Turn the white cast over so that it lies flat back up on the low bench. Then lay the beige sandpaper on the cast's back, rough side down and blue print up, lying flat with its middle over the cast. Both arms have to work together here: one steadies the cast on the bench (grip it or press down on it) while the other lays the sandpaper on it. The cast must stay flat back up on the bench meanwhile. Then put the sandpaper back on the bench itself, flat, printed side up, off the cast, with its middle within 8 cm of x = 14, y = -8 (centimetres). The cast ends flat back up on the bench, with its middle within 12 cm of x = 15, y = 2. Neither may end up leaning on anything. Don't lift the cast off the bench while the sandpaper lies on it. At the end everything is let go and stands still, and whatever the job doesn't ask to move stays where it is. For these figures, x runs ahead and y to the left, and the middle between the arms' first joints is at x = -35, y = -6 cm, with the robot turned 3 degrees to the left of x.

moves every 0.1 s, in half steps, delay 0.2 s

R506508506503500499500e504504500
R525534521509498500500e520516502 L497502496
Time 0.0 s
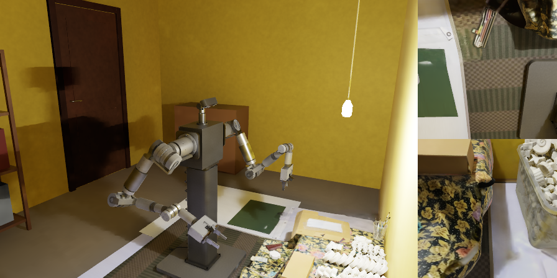C514 R518720597580539455452499412080e383692661 L637718768496600503450500413080e592694802

R554562546518496501500e543532501 L497502496
R585586573526492499500e567548499
R617598607532486500500e589556497 L497502498
R640604638534482501500e610562493 L497502498
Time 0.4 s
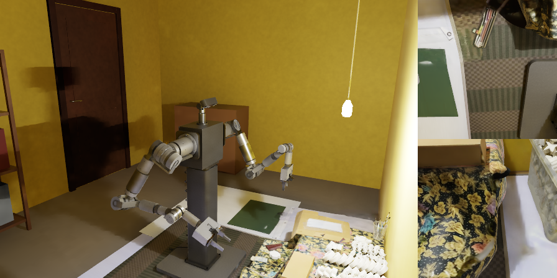C514 R528731605582544463454510412080e391698661 L637718768496600503450500413080e592694802

R661596671533476502500e628560489
R667590697528468507500e644554484
R666576712520462509500e657546478
R651566713512458511500e663532475
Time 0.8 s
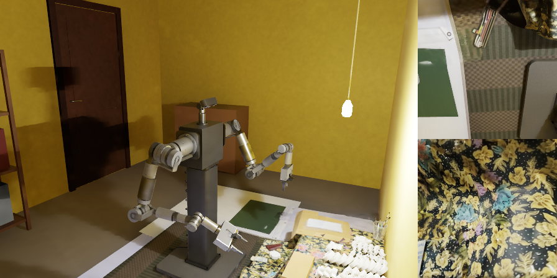C514 R562755645584554492471531409080e419709658 L636718768496600502450500413080e592694802

R632560698501458514500e667518472
R608558668491460516500e663502470
R588556629482462515500e657488469
R573554582473466515500e645478471
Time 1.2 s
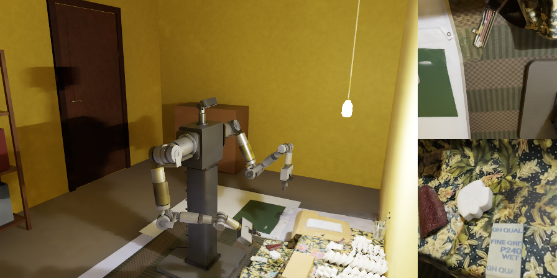C514 R586770683575564515495529405080e450712652 L636718768496600502450500413080e592694802

R564548538468472512500e631470475
R555540503469480510500e611466477
R546530480470486508500e590466482
R538518473475492504500e564472488
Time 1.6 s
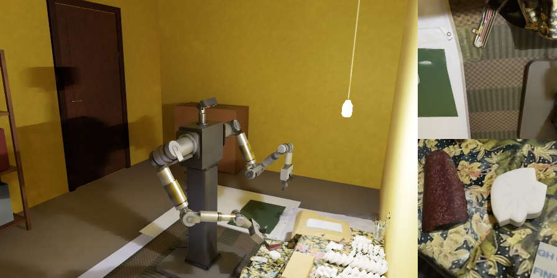C514 R596780690566574514509512401080e472709648 L636718768496600502450500413080e592694802

R523508483486496501500e538484494
R507502495495496502500e513494498
hold
hold
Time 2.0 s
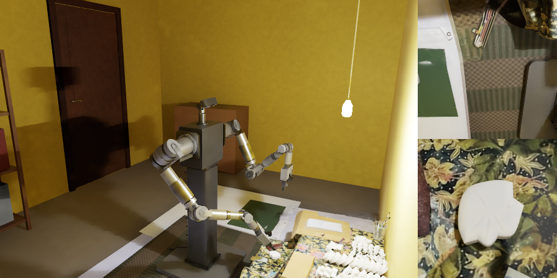C514 R602782686564576508512500401080e482704645 L636718768496600502450500413080e592694802

R499504502
R498504503
R496502503
hold
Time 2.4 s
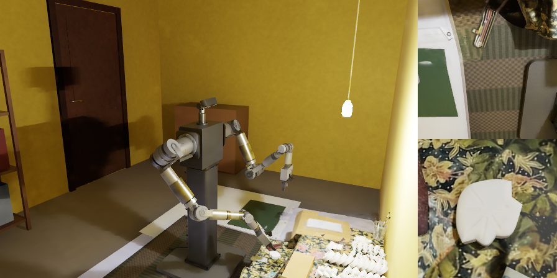C514 R602783686564577508512500401080e483704645 L636718768496600502450500413080e592694802

hold
R506512501499496502500
R511522501500494504500
R514524499499492506500
R510514499498494503500
R509514500499496502500e510494519
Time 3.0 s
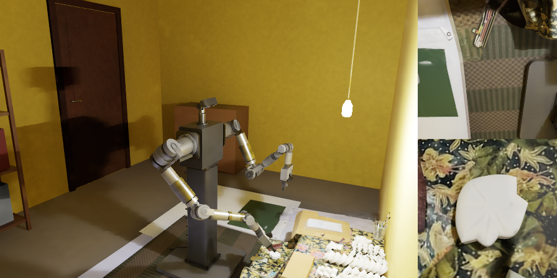C514 R603787686561579511517500401080e486703646 L636718768496600502450500413080e592694802

R510522503501494503500e514492524
R509524505502496505500
R511524501
R512522502499496502500
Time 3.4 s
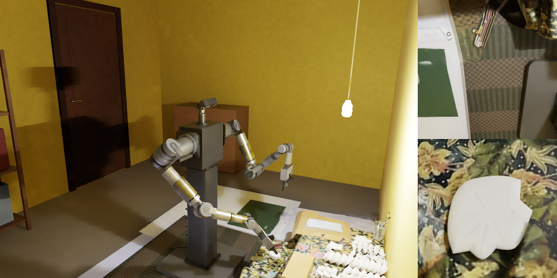C514 R604791686558580512520500402080e490700649 L636718768496600502450500413080e592694802

R505518503
R505516503
R505522503
R502514501
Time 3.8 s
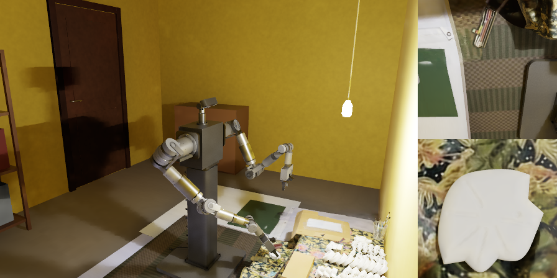C514 R606796686558581513522500403080e494698653 L636718768496600502450500413080e592694802

R502510501
R503514502
R503512504
R503508504
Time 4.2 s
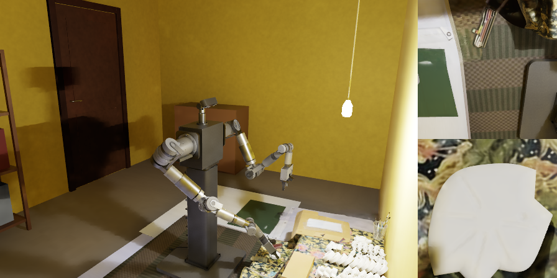C514 R607798686558581513522500403080e496696656 L636718768496600502450500413080e592694802

R502504501500500500472
R499502502500500500472
R499500502500500500489
R500500500500500500491
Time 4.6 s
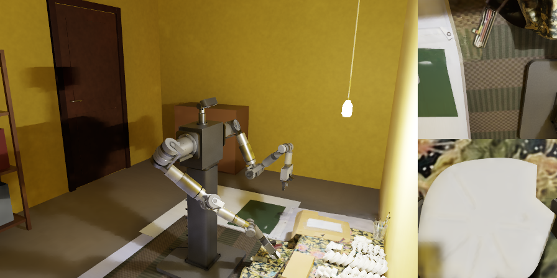C514 R607799687558581513522500403063e498694658 L636718768496600502450500413080e592694802

R500500500500500500491
R500500500500500500491
R497488501
R497476501
R496462495e469524469
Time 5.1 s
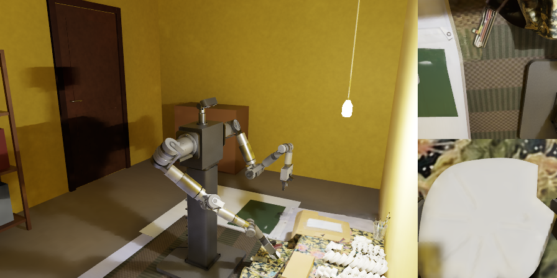C514 R607798687557581513522500402063e496695657 L636718768496600502450500413080e592694802

R492452493e465526469
R496470495
R499492497
hold
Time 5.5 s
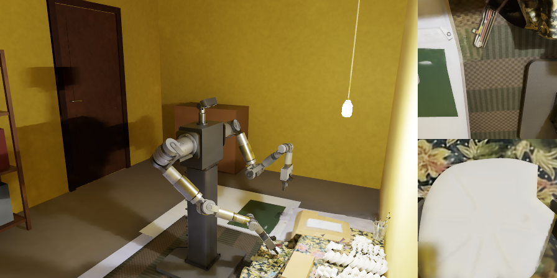C514 R607790686558580513523500403063e492699652 L636718768496600502450500413080e592694802

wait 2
R496498507505504503490e497502501
R489496528518512505490e491506509
R480492553535526511490e480510519
R470484575553538516490e471514527
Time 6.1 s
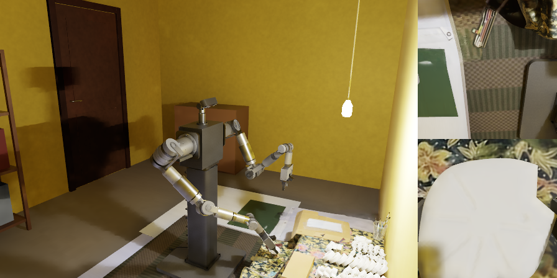C514 R606790688557581515518505402063e490700653 L636718768496600502450500413080e592694802

R465472591566546521490e462518536
R463462591575554526490e456518542
R465450583584562531490e450518545
R468440569590566536490e446516548
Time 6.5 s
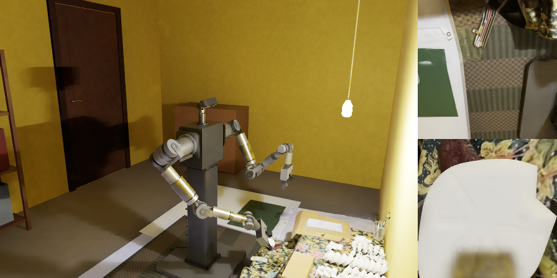C514 R599783707553576537475556421063e482703660 L636718768496600502450500413080e592694802

R475436545590568539490e445512549
R479434518590568539490e445510549
R480440491590566539490e443508548
R478448465586564539490e445504545
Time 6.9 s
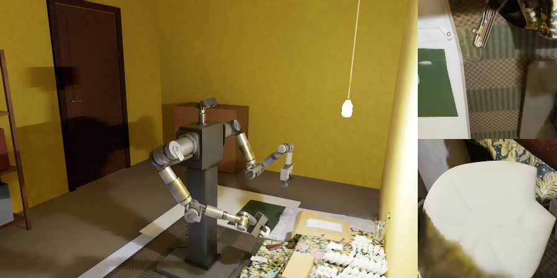C514 R594771715556562555435574482063e473705668 L636718768496600502450500413080e592694802

R476460445579560535490e447502541
R473472434570552530490e451500534
R470484431561546527490e458498529
R473490434548538520490e466498524
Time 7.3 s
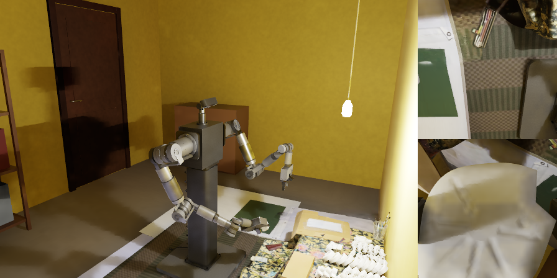C514 R589760703569542559428540557063e462706677 L636718768496600502450500413080e592694802

R474496449533528514490e474498518
R483500470520516509490e485498510
R492502489507506504490e495500504
hold
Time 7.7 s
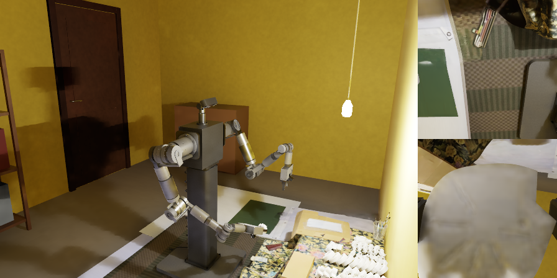C514 R585759694575536555436520575063e457706680 L636718768496600502450500413080e592694802

hold
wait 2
L497508494499502502500e497502501
L486526481492510509500e489508499
L469548462483520518500e476516498
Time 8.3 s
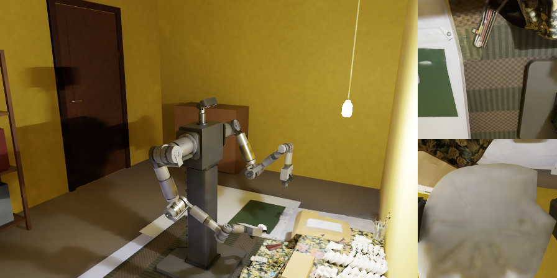C514 R585759694576536555437519575063e457706680 L636719767495600501448499414080e591695801

L448570441475528525500e464522498
L428584423465532531500e453528499
L410590411454532536500e443532500
L393586401445528538500e434534500
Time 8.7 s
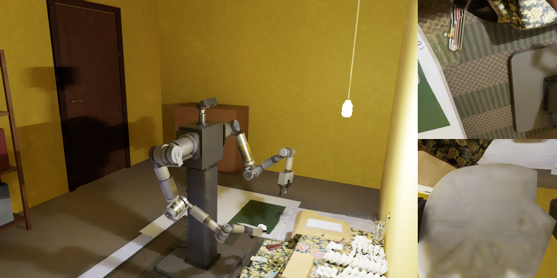C514 R585759694576536555437519575063e457706680 L627731755479597486435475428080e585698801

L383576393437520538500e427534500
L381562390431512537500e422532500
L390544390429502533500e418530500
L404530398431488530500e415526500
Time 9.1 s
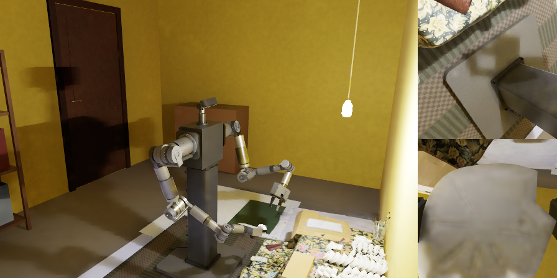C514 R585759694576536555437519575063e457706680 L605747731451572451436432464080e571705801

L425518410434476527500e415522500
L448514425442466525500e417518501
L471514440452460521500e424512501
L486520460462458518500e430508502
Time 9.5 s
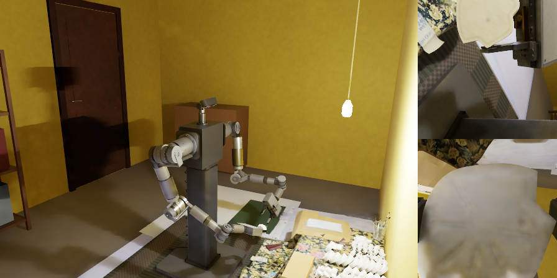C514 R585759694576536555437519575063e457706680 L590750711452529417452412496080e555709801

L498524476473458515500e437506502
L502526488482464513500e447504500
L502522497488472509500e463502500
L503516499494484506500e477500501
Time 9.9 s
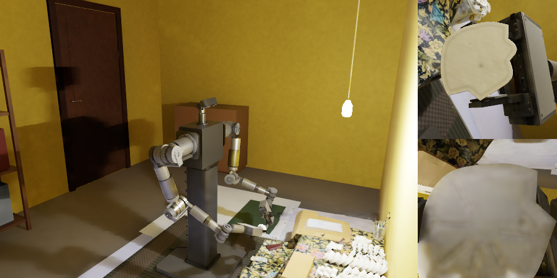C514 R585759694576536555437519575063e457706680 L590754704477505403460408505080e544711801

L499508502498494503500e491500500
hold
hold
hold
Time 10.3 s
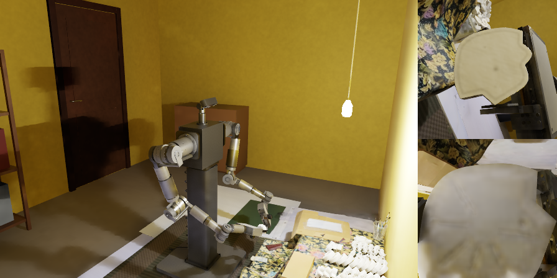C514 R585759694576536555437519575063e457706680 L590756705484502401463407504080e539711801

hold
L489502475502500501500e492498486
L468506430504498505500e480492461
L463504419e477490455
L475498454e488494473
L493496487
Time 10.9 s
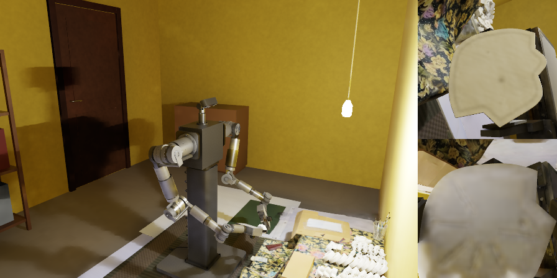C514 R585759694576536555437519575063e457706680 L586757694486503401465406502080e537710797

hold
hold
hold
L500502500502500501472
L500500500502500501472
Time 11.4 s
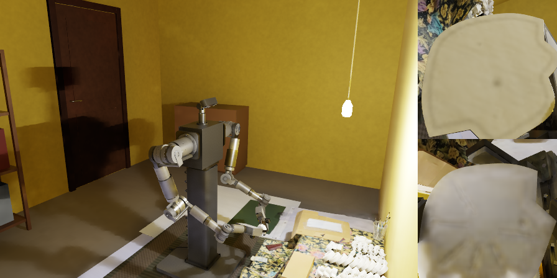C514 R585759694576536555437519575063e457706680 L585757693485503401465406502080e536710795

L500500500500500500488
L500500500500500500489
L500500500500500500489
hold
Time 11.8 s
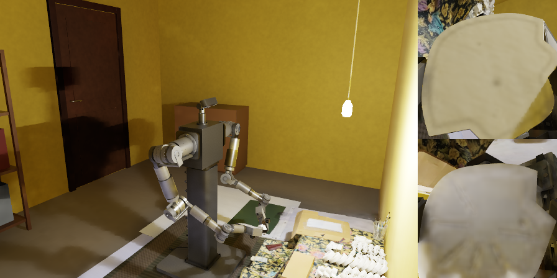C514 R585759694576536554437519575063e457706680 L585757693485504401465406502063e536710795

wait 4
R500500500500500500519
R500500500500500500519
R500500500501500498508
hold
hold
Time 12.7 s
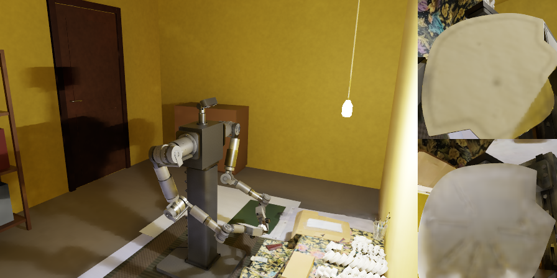C514 R585759694576536554437519575081e457706680 L585757693485504401465406502063e536710795

hold
R494492494
R486486488
R475478479e464514478
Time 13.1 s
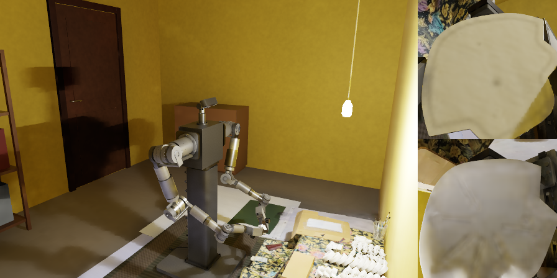C514 R585758694576535555437519575081e455706680 L585757693485504401465406502063e536710795

R469474473e453518469
R464478471
R467478473
R477482480499500502487
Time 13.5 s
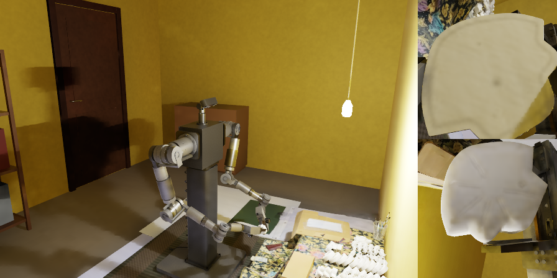C514 R580753689576535555437519575081e450708677 L585757693485504401465406502063e536710795

R483488486499500502487e475510475
R491494492500500500494e481508476
R495504497
hold
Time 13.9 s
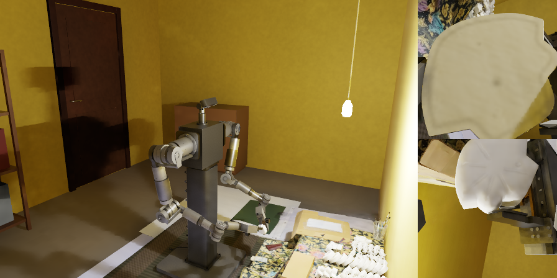C514 R576750686576536555437518575069e445709674 L585757693485504401465406502063e536710795

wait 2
L502512497504508489490e523502504
L506534497508522470490e567502512
L511536501508524465490e577500513
L514518503505512482490e543500508
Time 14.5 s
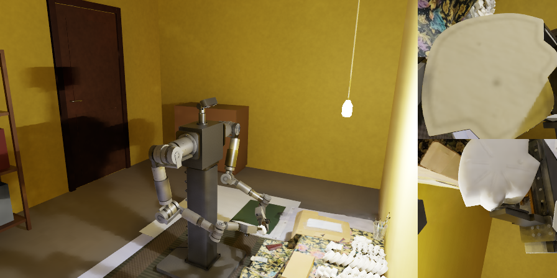C514 R576750686576536555437519575068e444710673 L584761692479507403456410503063e539710795

L506504501
hold
hold
hold
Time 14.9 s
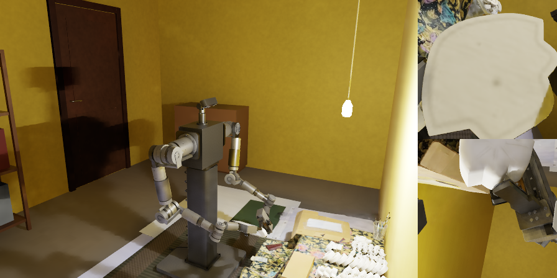C514 R576750686576536555437519575068e444710673 L586763693474512404449414503063e549709796

L495506493501504494490e508498498
L484524475506518476490e530496492
L476546461513534452490e558488482
L479566460516548431490e580480476
L491584475517558416490e594472472
L518592496520566408490e597464470
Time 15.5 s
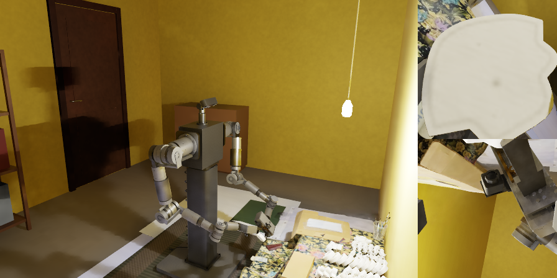C514 R576750686576536555437519575068e444710673 L581773686461530413426434511063e557707793

L547590519517568409490e594458468
L570574530514562418490e583458471
L574554532511550435490e563464478
L555530521508532461490e540476486
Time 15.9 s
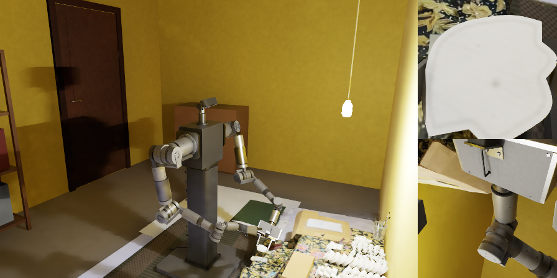C514 R576750686576536555437519575068e444710673 L588792689458568440412487547064e574701788

L525510509503512486490e518488492
L508500502
hold
hold
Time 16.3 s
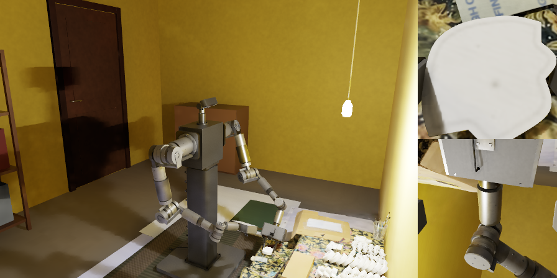C514 R576750686576536555437519575068e444710673 L595796692462576448419500558064e581697785

hold
L498502499500500500509
hold
L500504500
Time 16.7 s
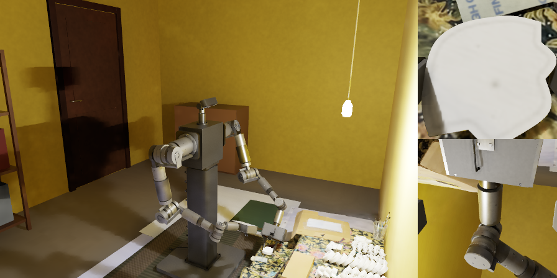C514 R576750686576536555437519575068e444710673 L595796692463576448419500558064e581697785

L500506500
L500506500
L499504497
L499504497e513492501
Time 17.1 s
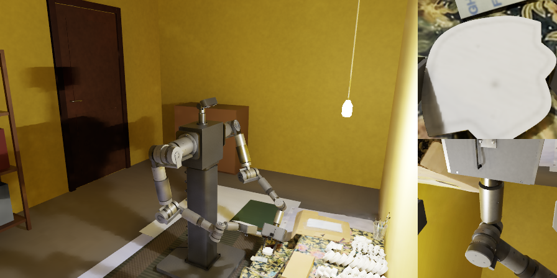C514 R576750686576536555437519575068e444710673 L595797693463577448419500559064e581696785

L499504497e515492502
L503506504
L503506504
L500504500
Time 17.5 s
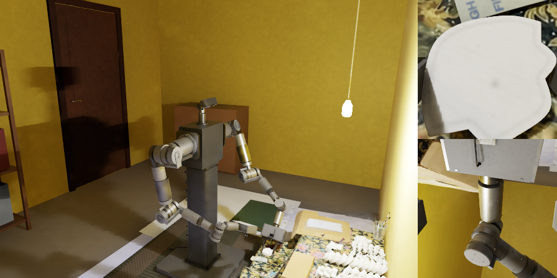C514 R576750686576536555437519575068e444710673 L595798692462576448419500558064e583695784

L501504498
L500500500
L500500500
hold
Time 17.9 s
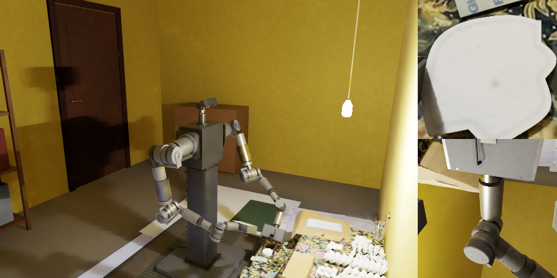C514 R576750686576536555437519575068e444710673 L596798692462576448419500559064e584694784

hold
L500502500
L500504500
hold
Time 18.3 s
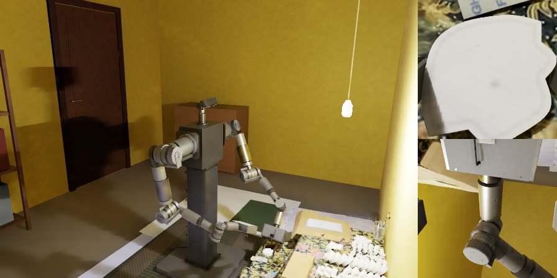C514 R576750686576536555437519575068e444710673 L596798692462576448419500559064e584694784

hold
hold
hold
R498502503497498498500e501500498
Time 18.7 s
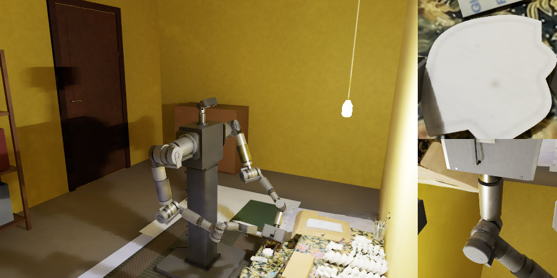C514 R576750686576536555437519575068e444710673 L596799692462576448419500559064e584694783

R497512517489492499500e504500497
R497526535479484500500e511500497
R495538545469476501500e516500495
R493548553460470498500e519502495
R490558554452464496500e522502494
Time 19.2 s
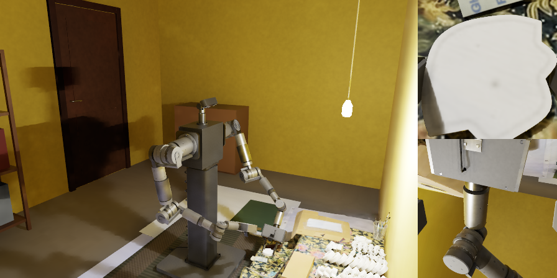C514 R574756692570544557429528565068e446710673 L596799692462576448419500558064e584694783

R484566553446458497500e524500493
R484568541439454494500e528500491
R484570528436450492500e528500491
R487570511431448491500e531500490
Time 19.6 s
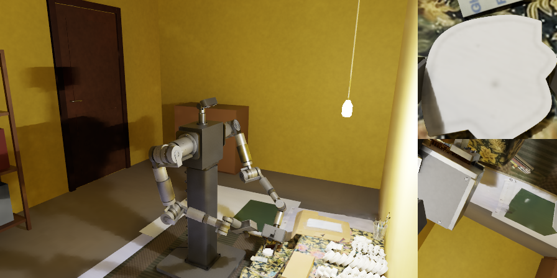C514 R571770702554565553417549524068e451710671 L596799692462576448419500558064e584694783

R492564493430446490500e532500488
R498556476429446488500e532498488
R506546460429446488500e529498489
R513534452431448489500e531498490
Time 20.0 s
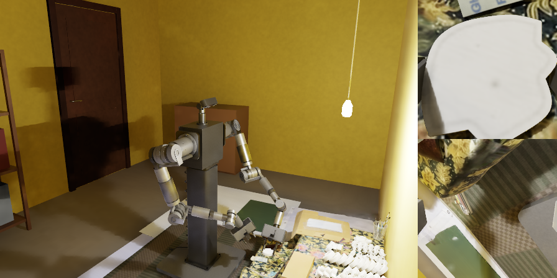C514 R568785701542585531423552463068e457710669 L596799692462576448419500558064e584694783

R522520444434450491500e529498489
R526508441439454491500e527498488
R533496445444460489500e523498488
R532492451450466491500e519498490
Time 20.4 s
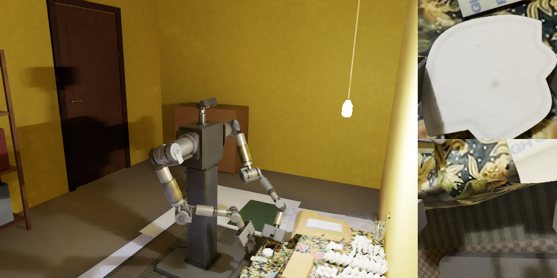C514 R572791687543590499451522416068e463709667 L596799692462576448419500558064e584694783

R527488460460474494500e517498494
R521488471472480496500e512498495
R515492485483488497500e506498497
R506498494494496499500e504500497
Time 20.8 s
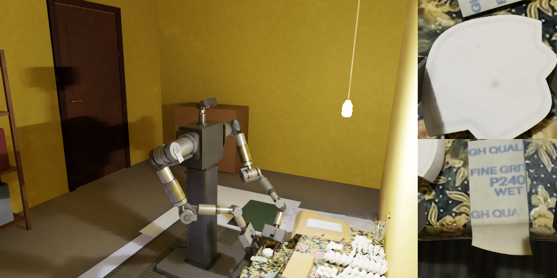C514 R577789680548586485467501406068e465709665 L596799692462576448419500558064e584694783

hold
hold
hold
hold
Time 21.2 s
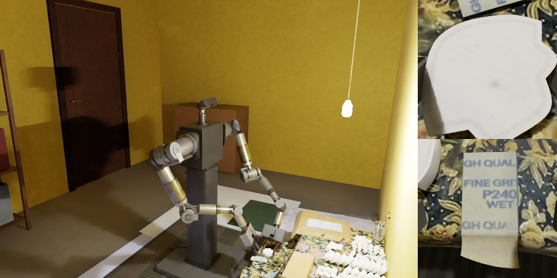C514 R577789679549586483469498405068e466709665 L596799692462576448419500558064e584694783

R500520500e506498501
R501558498e514496503
R497568498e517494503
R496534500e511496501
R500506500
hold
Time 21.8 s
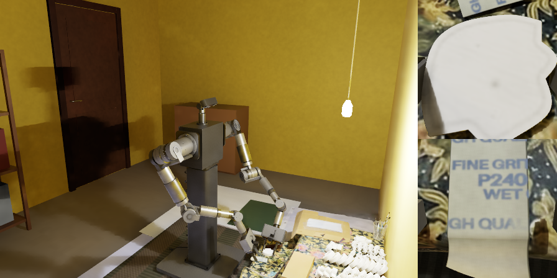C514 R577799679548586483469498405068e468708665 L596799692462576448419500558064e584694783

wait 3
R500502500
R500504500500502500500
R501504503
R501504503
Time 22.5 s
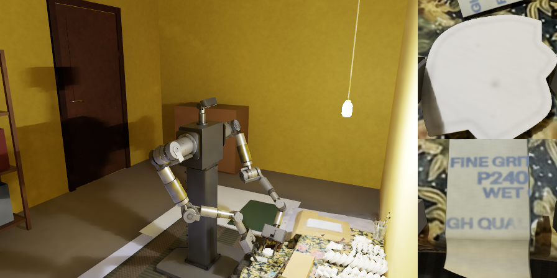C514 R577799679549586483469498405068e468708665 L596799692462576448419500558064e584694783

hold
Re506500485
R500502500e507502483
R502502497
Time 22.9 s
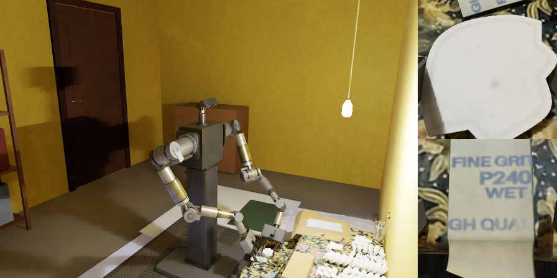C514 R577799680549586483468499405068e469708665 L596799692462576448419500558064e584694783

R500504500
R500504500
R500504500
R499504502
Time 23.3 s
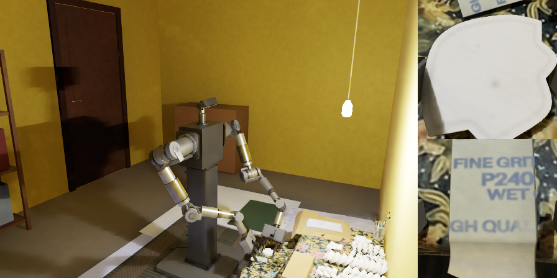C514 R577800679549586483469498405068e470708664 L596799692462576448419500558064e584694783

R499504502
Re508500482
R500504500e510500478
R502502497
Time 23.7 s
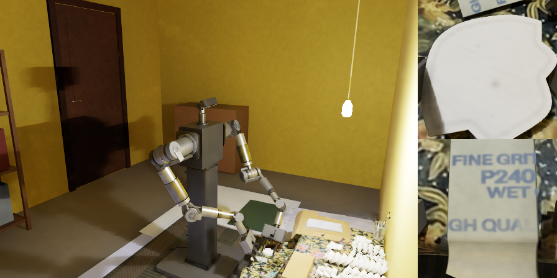C514 R578800680549586483468499405068e470708664 L596799692462576448419500558064e584694783

R499504497
R498504499
R500500500
hold
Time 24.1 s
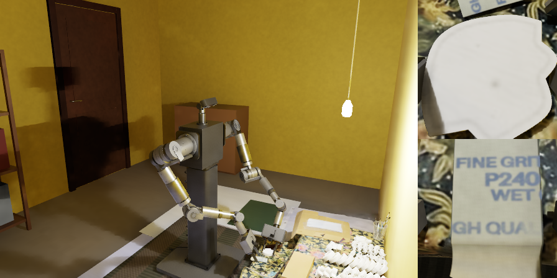C514 R578800680549585483469499405068e471708662 L596799692462576448419500558064e584694783

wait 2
R498502499500500500495
R498502499500500500495
R498500499500500500495
R498500499500500500495
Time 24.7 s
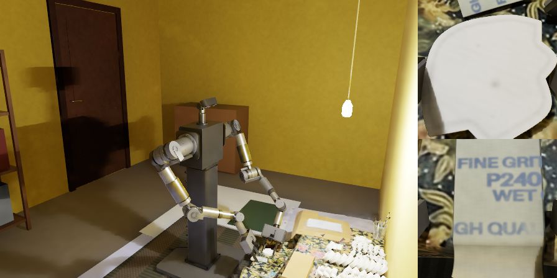C514 R578800680549585483468499405064e471708662 L596799692462576448419500558064e584694783

R500502500500500500495
R500502500500500500495
R500500500500500500495
R498500499500500500495
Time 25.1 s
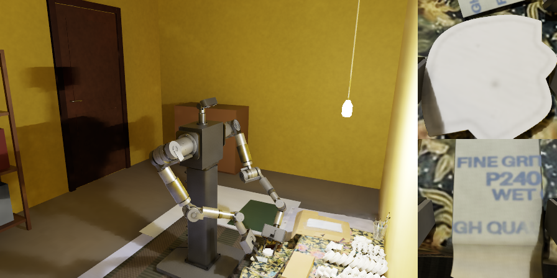C514 R578800680549585483469500405057e471708662 L596799692462576448419500558064e584694783

R498500499500500500495
R498500499500500500495
R500500500500500500495
R500500500500500500495
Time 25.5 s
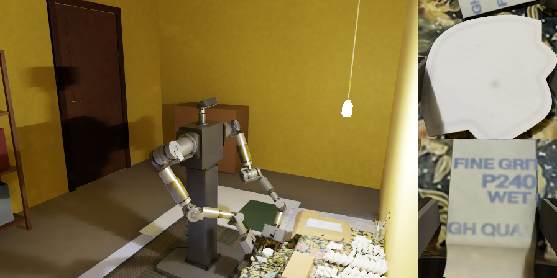C514 R578800680549585483468499405052e471708662 L596799692462576448419500558064e584694783

R500500500500500500495
R500500500500500500495
R502500501500500500495
R499500502500500500495
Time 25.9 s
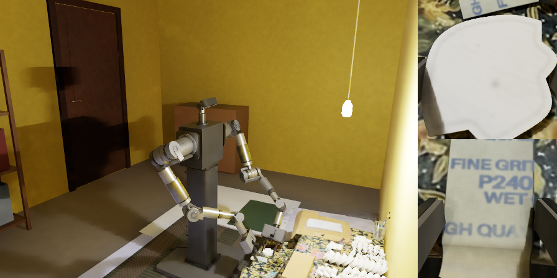C514 R578800680549585483468499405047e471708662 L596799692462576448419500558064e584694783

R500500500500500500495
R500500500500500500495
R500498500500500500507
hold
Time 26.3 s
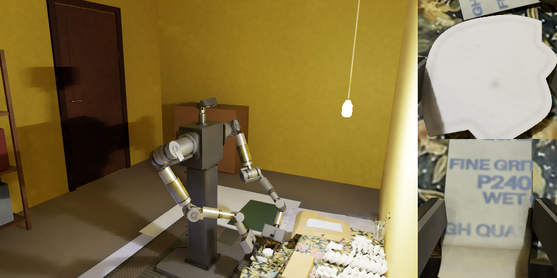C514 R578800680549585483468499405046e471708662 L596799692462576448419500558064e584694783

hold
hold
R500500500500498500522
R500500500500498500522
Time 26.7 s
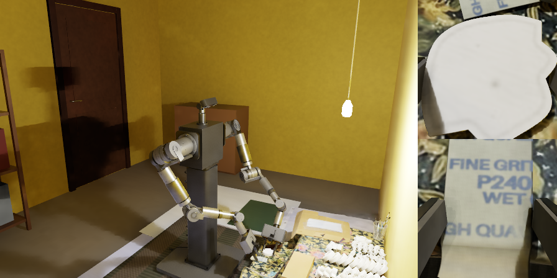C514 R578800680549585483468499405046e471708662 L596799692462576448419500558064e584694783

R500500500500500500508
R500500500
hold
hold
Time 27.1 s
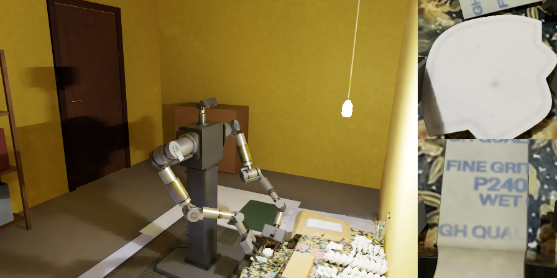C514 R578800679549585482469498405068e471708661 L596799692462576448419500558064e584694783

hold
R501500503500500500495
R501502503502500501495
R499502502502500501495
R500500500500500500495
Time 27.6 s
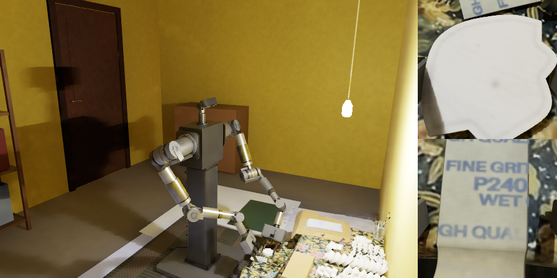C514 R578800679549585483469499405063e471708661 L596799692462576448419500558064e584694783

R500500500500500500495
R500500500500500500495
R500498500500500500495
R500500500500500500495
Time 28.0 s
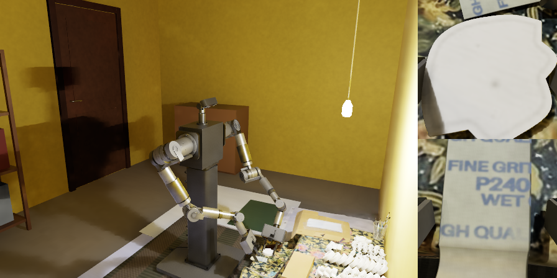C514 R578800679549585483469499405058e471708661 L596799692462576448419500558064e584694783

R500500500500500500495
R500500500500500500495
R502500501500500500495
R500500500500500500495
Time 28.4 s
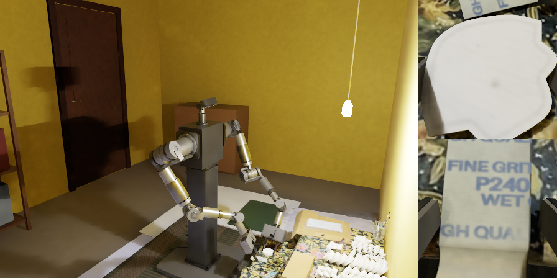C514 R578800679549585483469499405051e471708661 L596799692462576448419500558064e584694783

R500500500500500500495
R500500500500500500495
R500500500500500500495
R499500502500500500495
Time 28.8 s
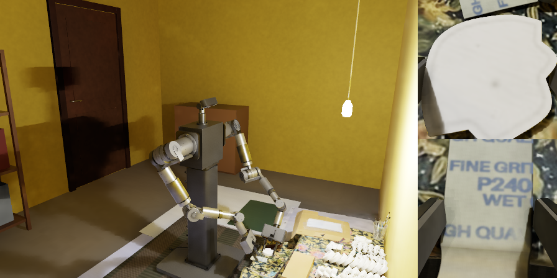C514 R578800679549585483469499405046e471708661 L596799692462576448419500558064e584694783

R500500500500500500495
R500500500500500500507
hold
hold
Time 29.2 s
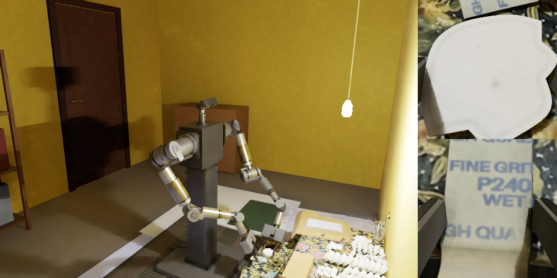C514 R578800679549585483469499405046e471708661 L596799692462576448419500558064e584694783

hold
R500500500500500500522
R500500500500500500522
R500500500500500500495
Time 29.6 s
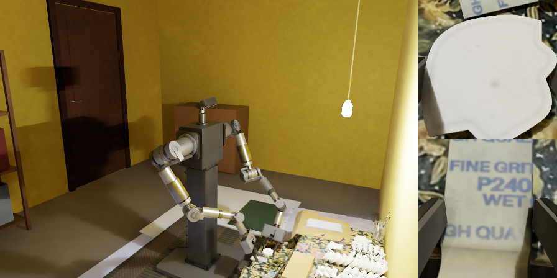C514 R578800679549585483469499405064e471708661 L596799692462576448419500558064e584694783

R500502500500500500495
R500502500500500500495
hold
R500500500500500500504
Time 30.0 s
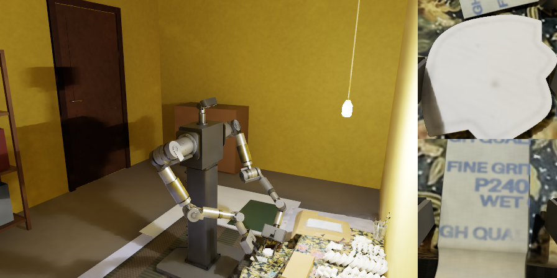C514 R578799679549585482469498405058e471708661 L596799692462576448419500558064e584694783

hold
hold
hold
hold
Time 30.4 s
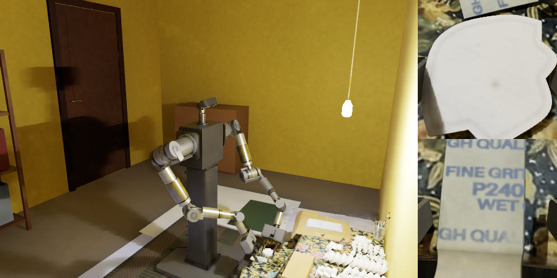C514 R578799679549585482469498405062e471708661 L596799692462576448419500558064e584694783

R499500502
R498502503500504500500
R498504503
R501502507500504500500
R499502506
R498500508502504501500
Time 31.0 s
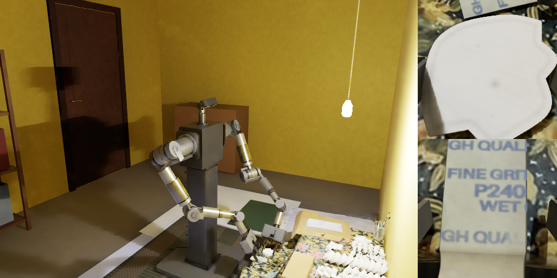C514 R578800679549585481466498406062e472708662 L596799692462576448419500558064e584694783

R498502503502502501495e509498491
R499502502500500500495e511498488
R502502497497500501495
R501502498500500500495
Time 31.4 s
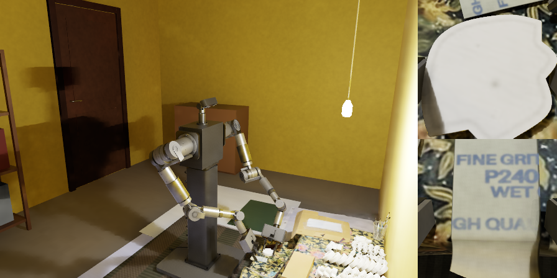C514 R578800681548586481465499406057e473707662 L596799692462576448419500558064e584694783

R503502499500500500495
R499502497500500500495
R500500500500500500495
R498502499500500500495
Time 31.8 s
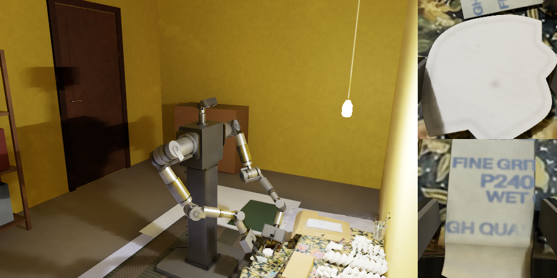C514 R578800681548586481465499406052e473707662 L596799692462576448419500558064e584694783

R500500500500500500495
R498500499500500500495
R500500500500500500495
R500500500500500500495
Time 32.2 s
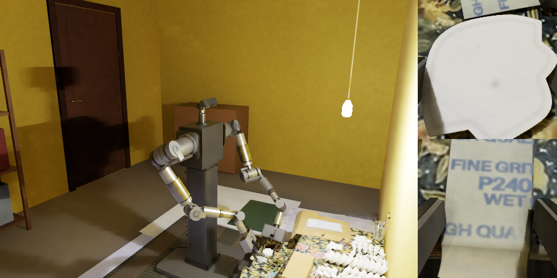C514 R578800680548586481465499406045e473707662 L596799692462576448419500558064e584694783

R502498501500500500495
R500500500500500500495
R500500500500500500495
R500500500500500500507
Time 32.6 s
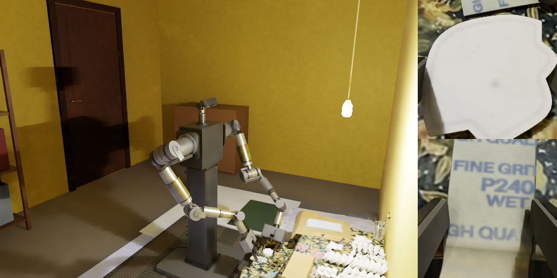C514 R578800680548586481465499406043e473707662 L596799692462576448419500558064e584694783

R499500502
hold
hold
R500500500500500500509
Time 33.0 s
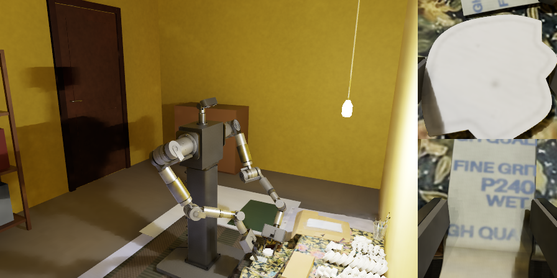C514 R578800680548585481465499406043e473707662 L596799692462576448419500558064e584694783

hold
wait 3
R500496500
R500492500
R503494495
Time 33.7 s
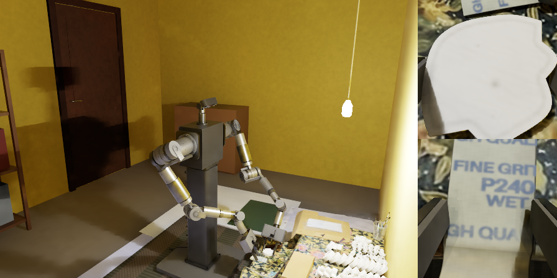C514 R578800680548586481464499407043e473707661 L596799692462576448419500558064e584694783

R507496492
R507498492
R506498494
R507496495
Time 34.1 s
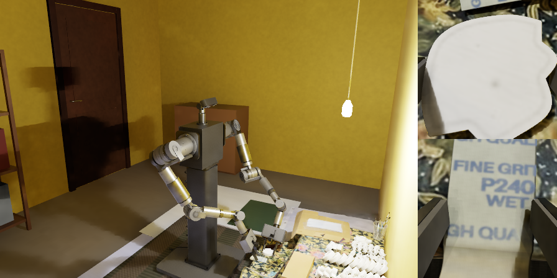C514 R578800679548586481465499406043e473707661 L596799692462576448419500558064e584694783

R507496495e512498486
R506498494e512498484
R507498492
R506500494
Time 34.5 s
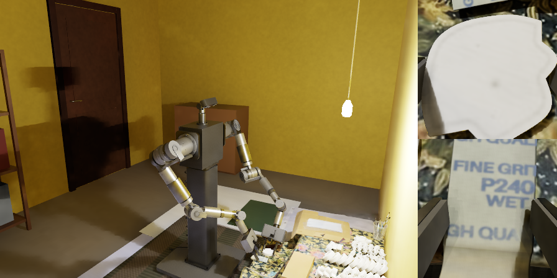C514 R580799679548586481465499406043e475707660 L596799692462576448419500558064e584694783

R505500496
R503498495
R506498494
R506500494
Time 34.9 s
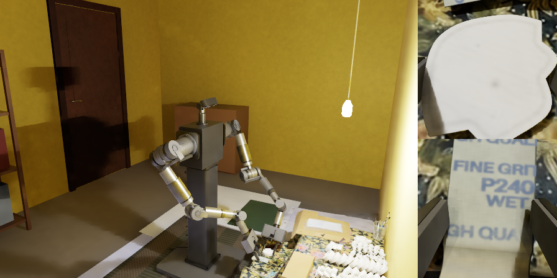C514 R580799678548586481465499406043e476707658 L596799692462576448419500558064e584694783

R506498494
R503498495
R505500496
R504500497
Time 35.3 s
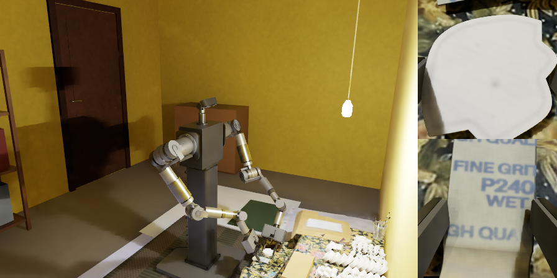C514 R581799677548586481465499406043e476707658 L596799692462576448419500558064e584694783

hold
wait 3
R500492500
R500486500
R503482502500484500500
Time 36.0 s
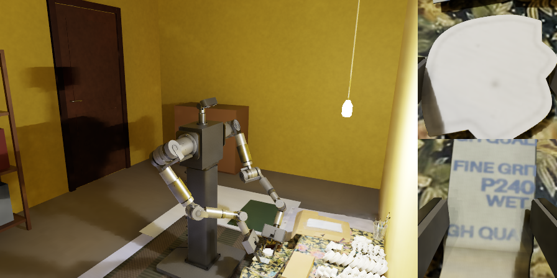C514 R581798676548586481465499407043e476707657 L596799692462576448419500558064e584694783

R505482503501470498500
R503484495501466498500
R502488492498466499500
R504490493499466497500
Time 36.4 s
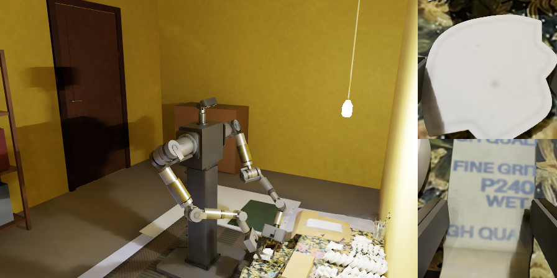C514 R582794678551586492486499401043e474708649 L596799692462576448419500558064e584694783

R505490496501466498500
R504494493501466498500
R507494492499466497500
R507496492498466499500e500496470
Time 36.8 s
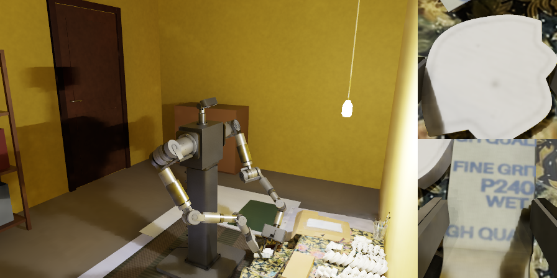C514 R583793678552585507512500401043e473708640 L596799692462576448419500558064e584694783

R506496494500466500500e503496479
R504498497503468499500
R506500494501468498500
R506500494500468500500
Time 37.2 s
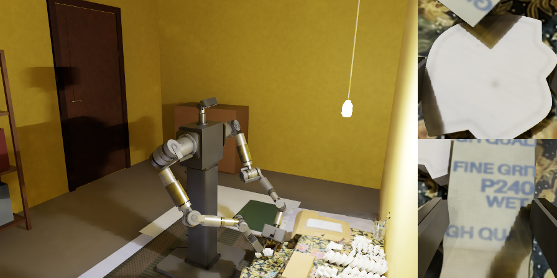C514 R584791680550584520536501407043e474707634 L596799692462576448419500558064e584694783

R507498495500466500500e515492494
R507498495499466497500e515494506
R506500501503470499500
R504500500503466499500
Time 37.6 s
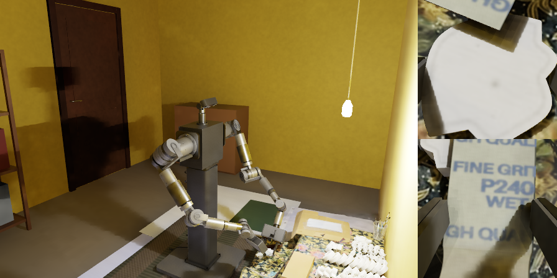C514 R585791679545584532559499419043e478704630 L596799692462576448419500558064e584694783

R508498498501466498500
R507500499500468500500e535486520
R508498502500466500500e540482527
R508496507503482499500
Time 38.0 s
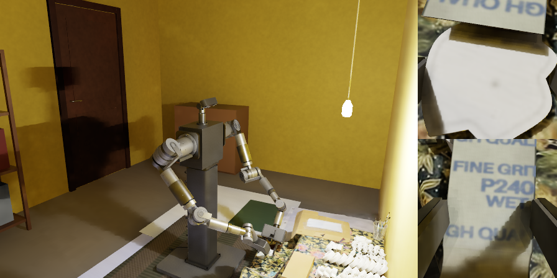C514 R585792679535584543578500438043e484702630 L596799692462576448419500558064e584694783

R506496501
hold
hold
hold
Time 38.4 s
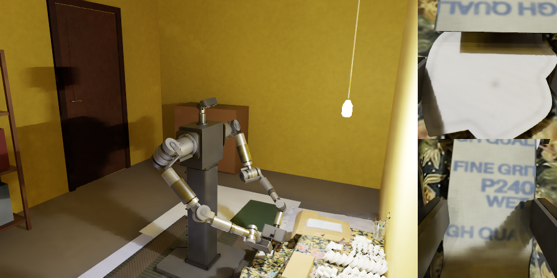C514 R586791679531583546583500444043e489699634 L596799692462576448419500558064e584694783

R509502505e509496509
R525506521e529488530
R539510538503502499500e550476553
R543510549e557468566
R533510548e553466564
R521504537499498502500e535474547
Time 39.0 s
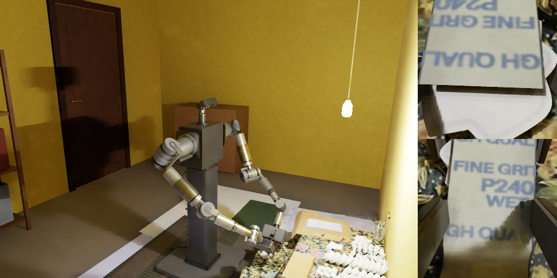C514 R592794685532583546582500443043e495697640 L596799692462576448419500558064e584694783

R507500520e516488520
R502498505
R504504509e507494513
R501498510
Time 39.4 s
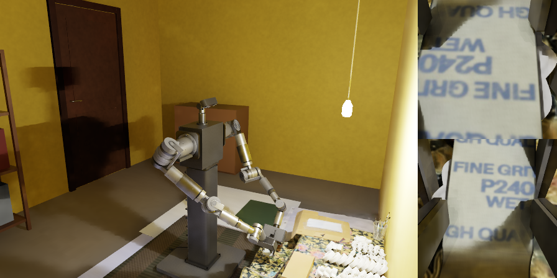C514 R594795688531583546583501444043e500693646 L596799692462576448419500559064e584694783

R504502514e506496515
R503498511
hold
hold
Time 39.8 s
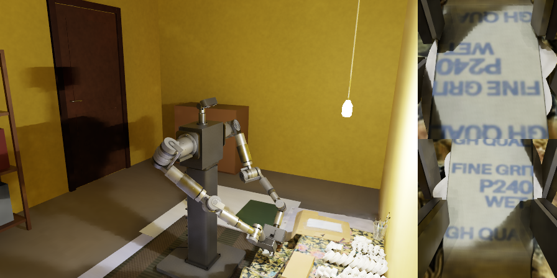C514 R594795689530583546583501444043e501692647 L596799692462576448419500559064e584694783

hold
R500500500500500500518
R500500500500500500518
R499500502500500500505
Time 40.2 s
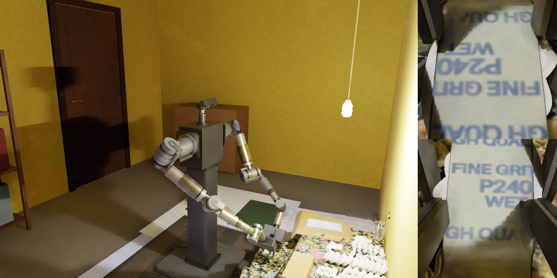C514 R595795688531583546583500444055e501692647 L596799692462576448419500559064e584694783

hold
hold
hold
hold
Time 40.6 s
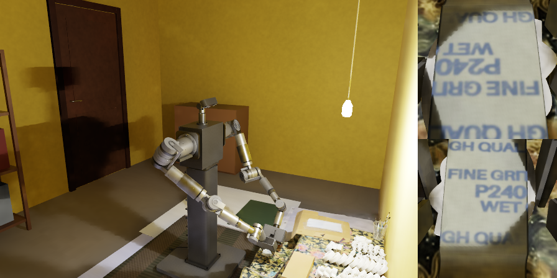C514 R595794689531583546583500444061e501693647 L596799692462576448419500559064e584694783

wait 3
R496504495
R491508491497500501500
R491510488
R491510488496500503500
R488510489
R490510490497500501500
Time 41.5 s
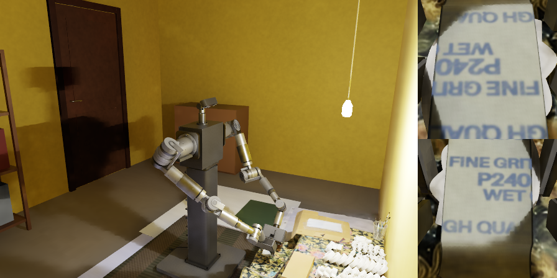C514 R593796687530584545583500444061e500693646 L596799692462576448419500559064e584694783

R491512488496500503500
R491510488
R494504494497500501495
R497502498500500500495
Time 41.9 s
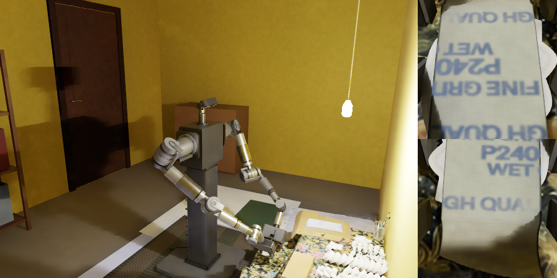C514 R591798685529585543583500444061e499694645 L596799692462576448419500559064e584694783

R500500500500498500492
R500500500500500500492
R500500500500500500492
R498500499500500500492
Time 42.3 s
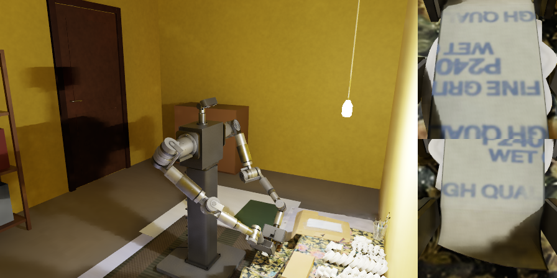C514 R591798684529586543583500444052e499694645 L596799692462576448419500559064e584694783

R501500498500500500492
R501500498500500500495
R500500500500500500495
R497492498500500500506
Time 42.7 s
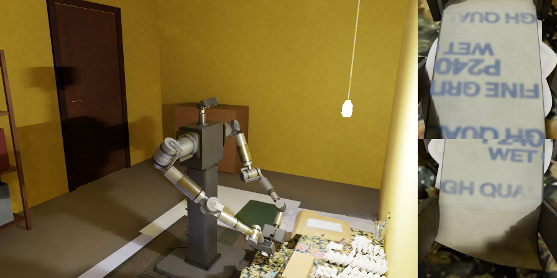C514 R591798684529586543583500444050e498694644 L596799692462576448419500559064e584694783

R493486492
R482476471
R472468457
R464466445e441526437
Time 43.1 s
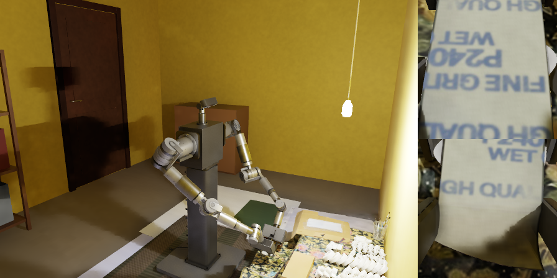C514 R590794683529585543583500444050e494696639 L596799692462576448419500559064e584694783

R464464445e443522445
R481478469
R494496485
hold
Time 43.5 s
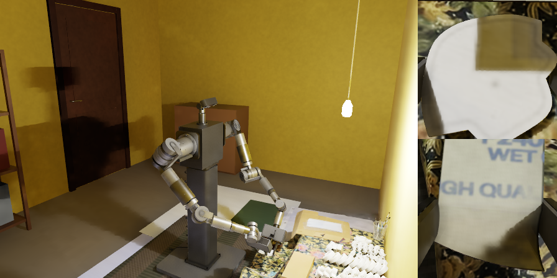C514 R583788674529586543583499444050e486700629 L596799692462576448419500559064e584694783

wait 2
R497512480e499500497
R490540435e500498488
R484558402e501494482
R484548411e502494485
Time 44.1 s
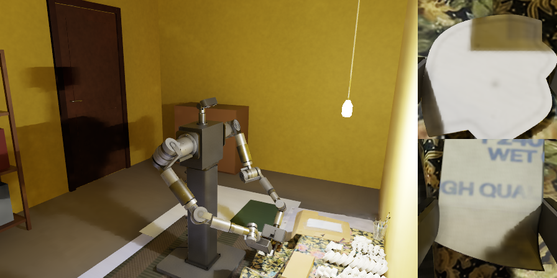C514 R582791669529585543584499445050e485700627 L596799692462576448419500559064e584694783

R492520457e501496494
R500504488
hold
hold
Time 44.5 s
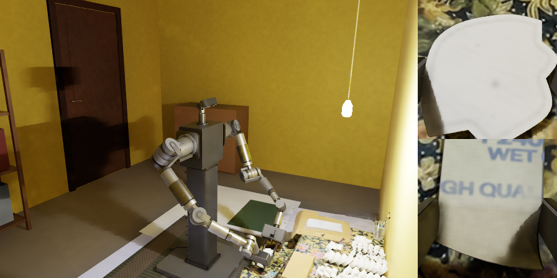C514 R580798658528586543583500444050e485700625 L596799692462576448419500559064e584694783

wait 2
R500502500
R500504500
R500504500
R500504500
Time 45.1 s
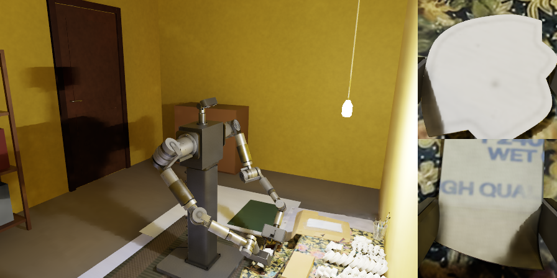C514 R580798658528586543583500444050e485700626 L596799692462576448419500559064e584694783

R500504500
R500504500
R500506500
R500506500
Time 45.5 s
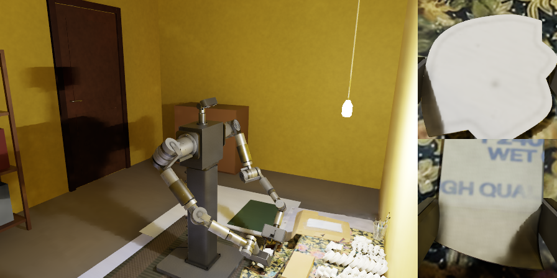C514 R580799658528586543583500444050e485700626 L596799692462576448419500559064e584694783

R500504500
R500504500
hold
hold
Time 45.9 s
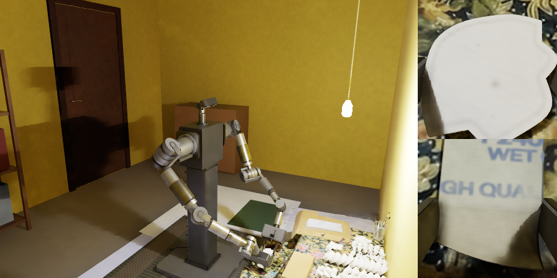C514 R580800658528586543583500444050e486700627 L596799692462576448419500559064e584694783

hold
hold
R498500499500500500514 L500500500500500500516
R498500499500500500514 L500500500500500500516
R500502500500500500505 L500500500500500500506
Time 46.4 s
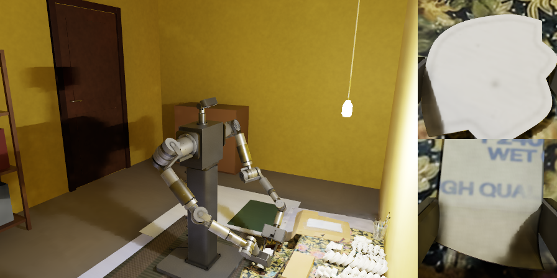C514 R580800658528586543583500444058e486700627 L596799692463576448419500559074e584694783

hold
hold
hold
R500488500 L500488500
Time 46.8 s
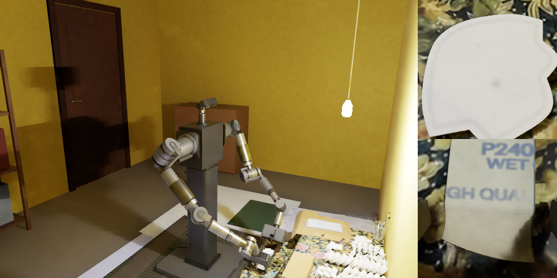C514 R580800658528586543583500444063e485700626 L596799692463576448419500559080e584695785

R500476500 L500474500
R498450495 L507452508
R494430490 L510440519
R493422484 L518432529
R492422482 L524426534
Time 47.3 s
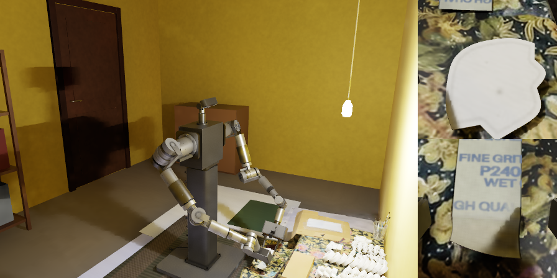C514 R580787657529586543583500444063e482700620 L597787693462576447419500558080e583698793

R496454486 L517458523
R499488493 L508492511
hold
hold
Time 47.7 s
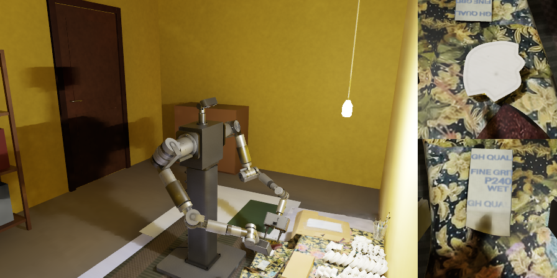C514 R579780656529586543583500444063e479699615 L600779696463576447419501558080e584700800

hold
hold
hold
hold
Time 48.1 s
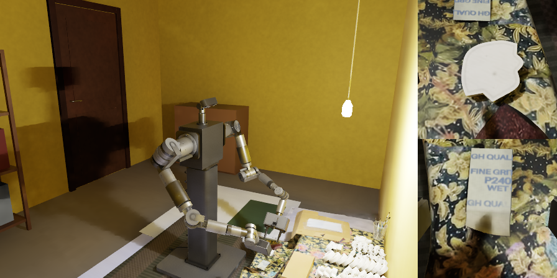C514 R579780656529586543583500444063e479699615 L600779696463576447419501558080e584700800

hold
hold
hold
hold
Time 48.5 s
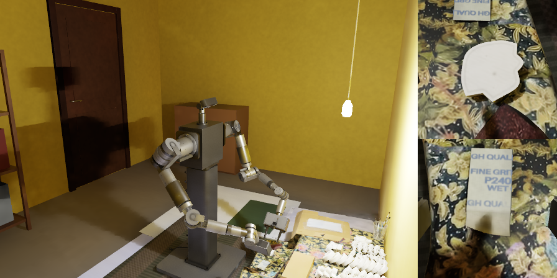C514 R579780656529586543583500444063e479699615 L600779696463576447419501558080e584700800

hold
hold
hold
hold
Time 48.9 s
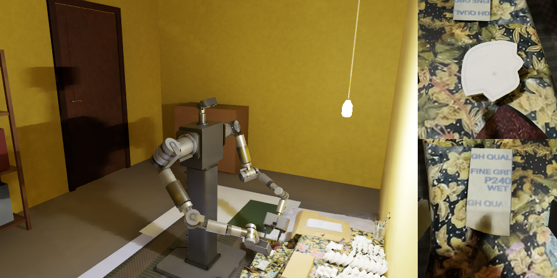C514 R579780656529586543583500444063e479699615 L600779696463576447419501558080e584700800

done
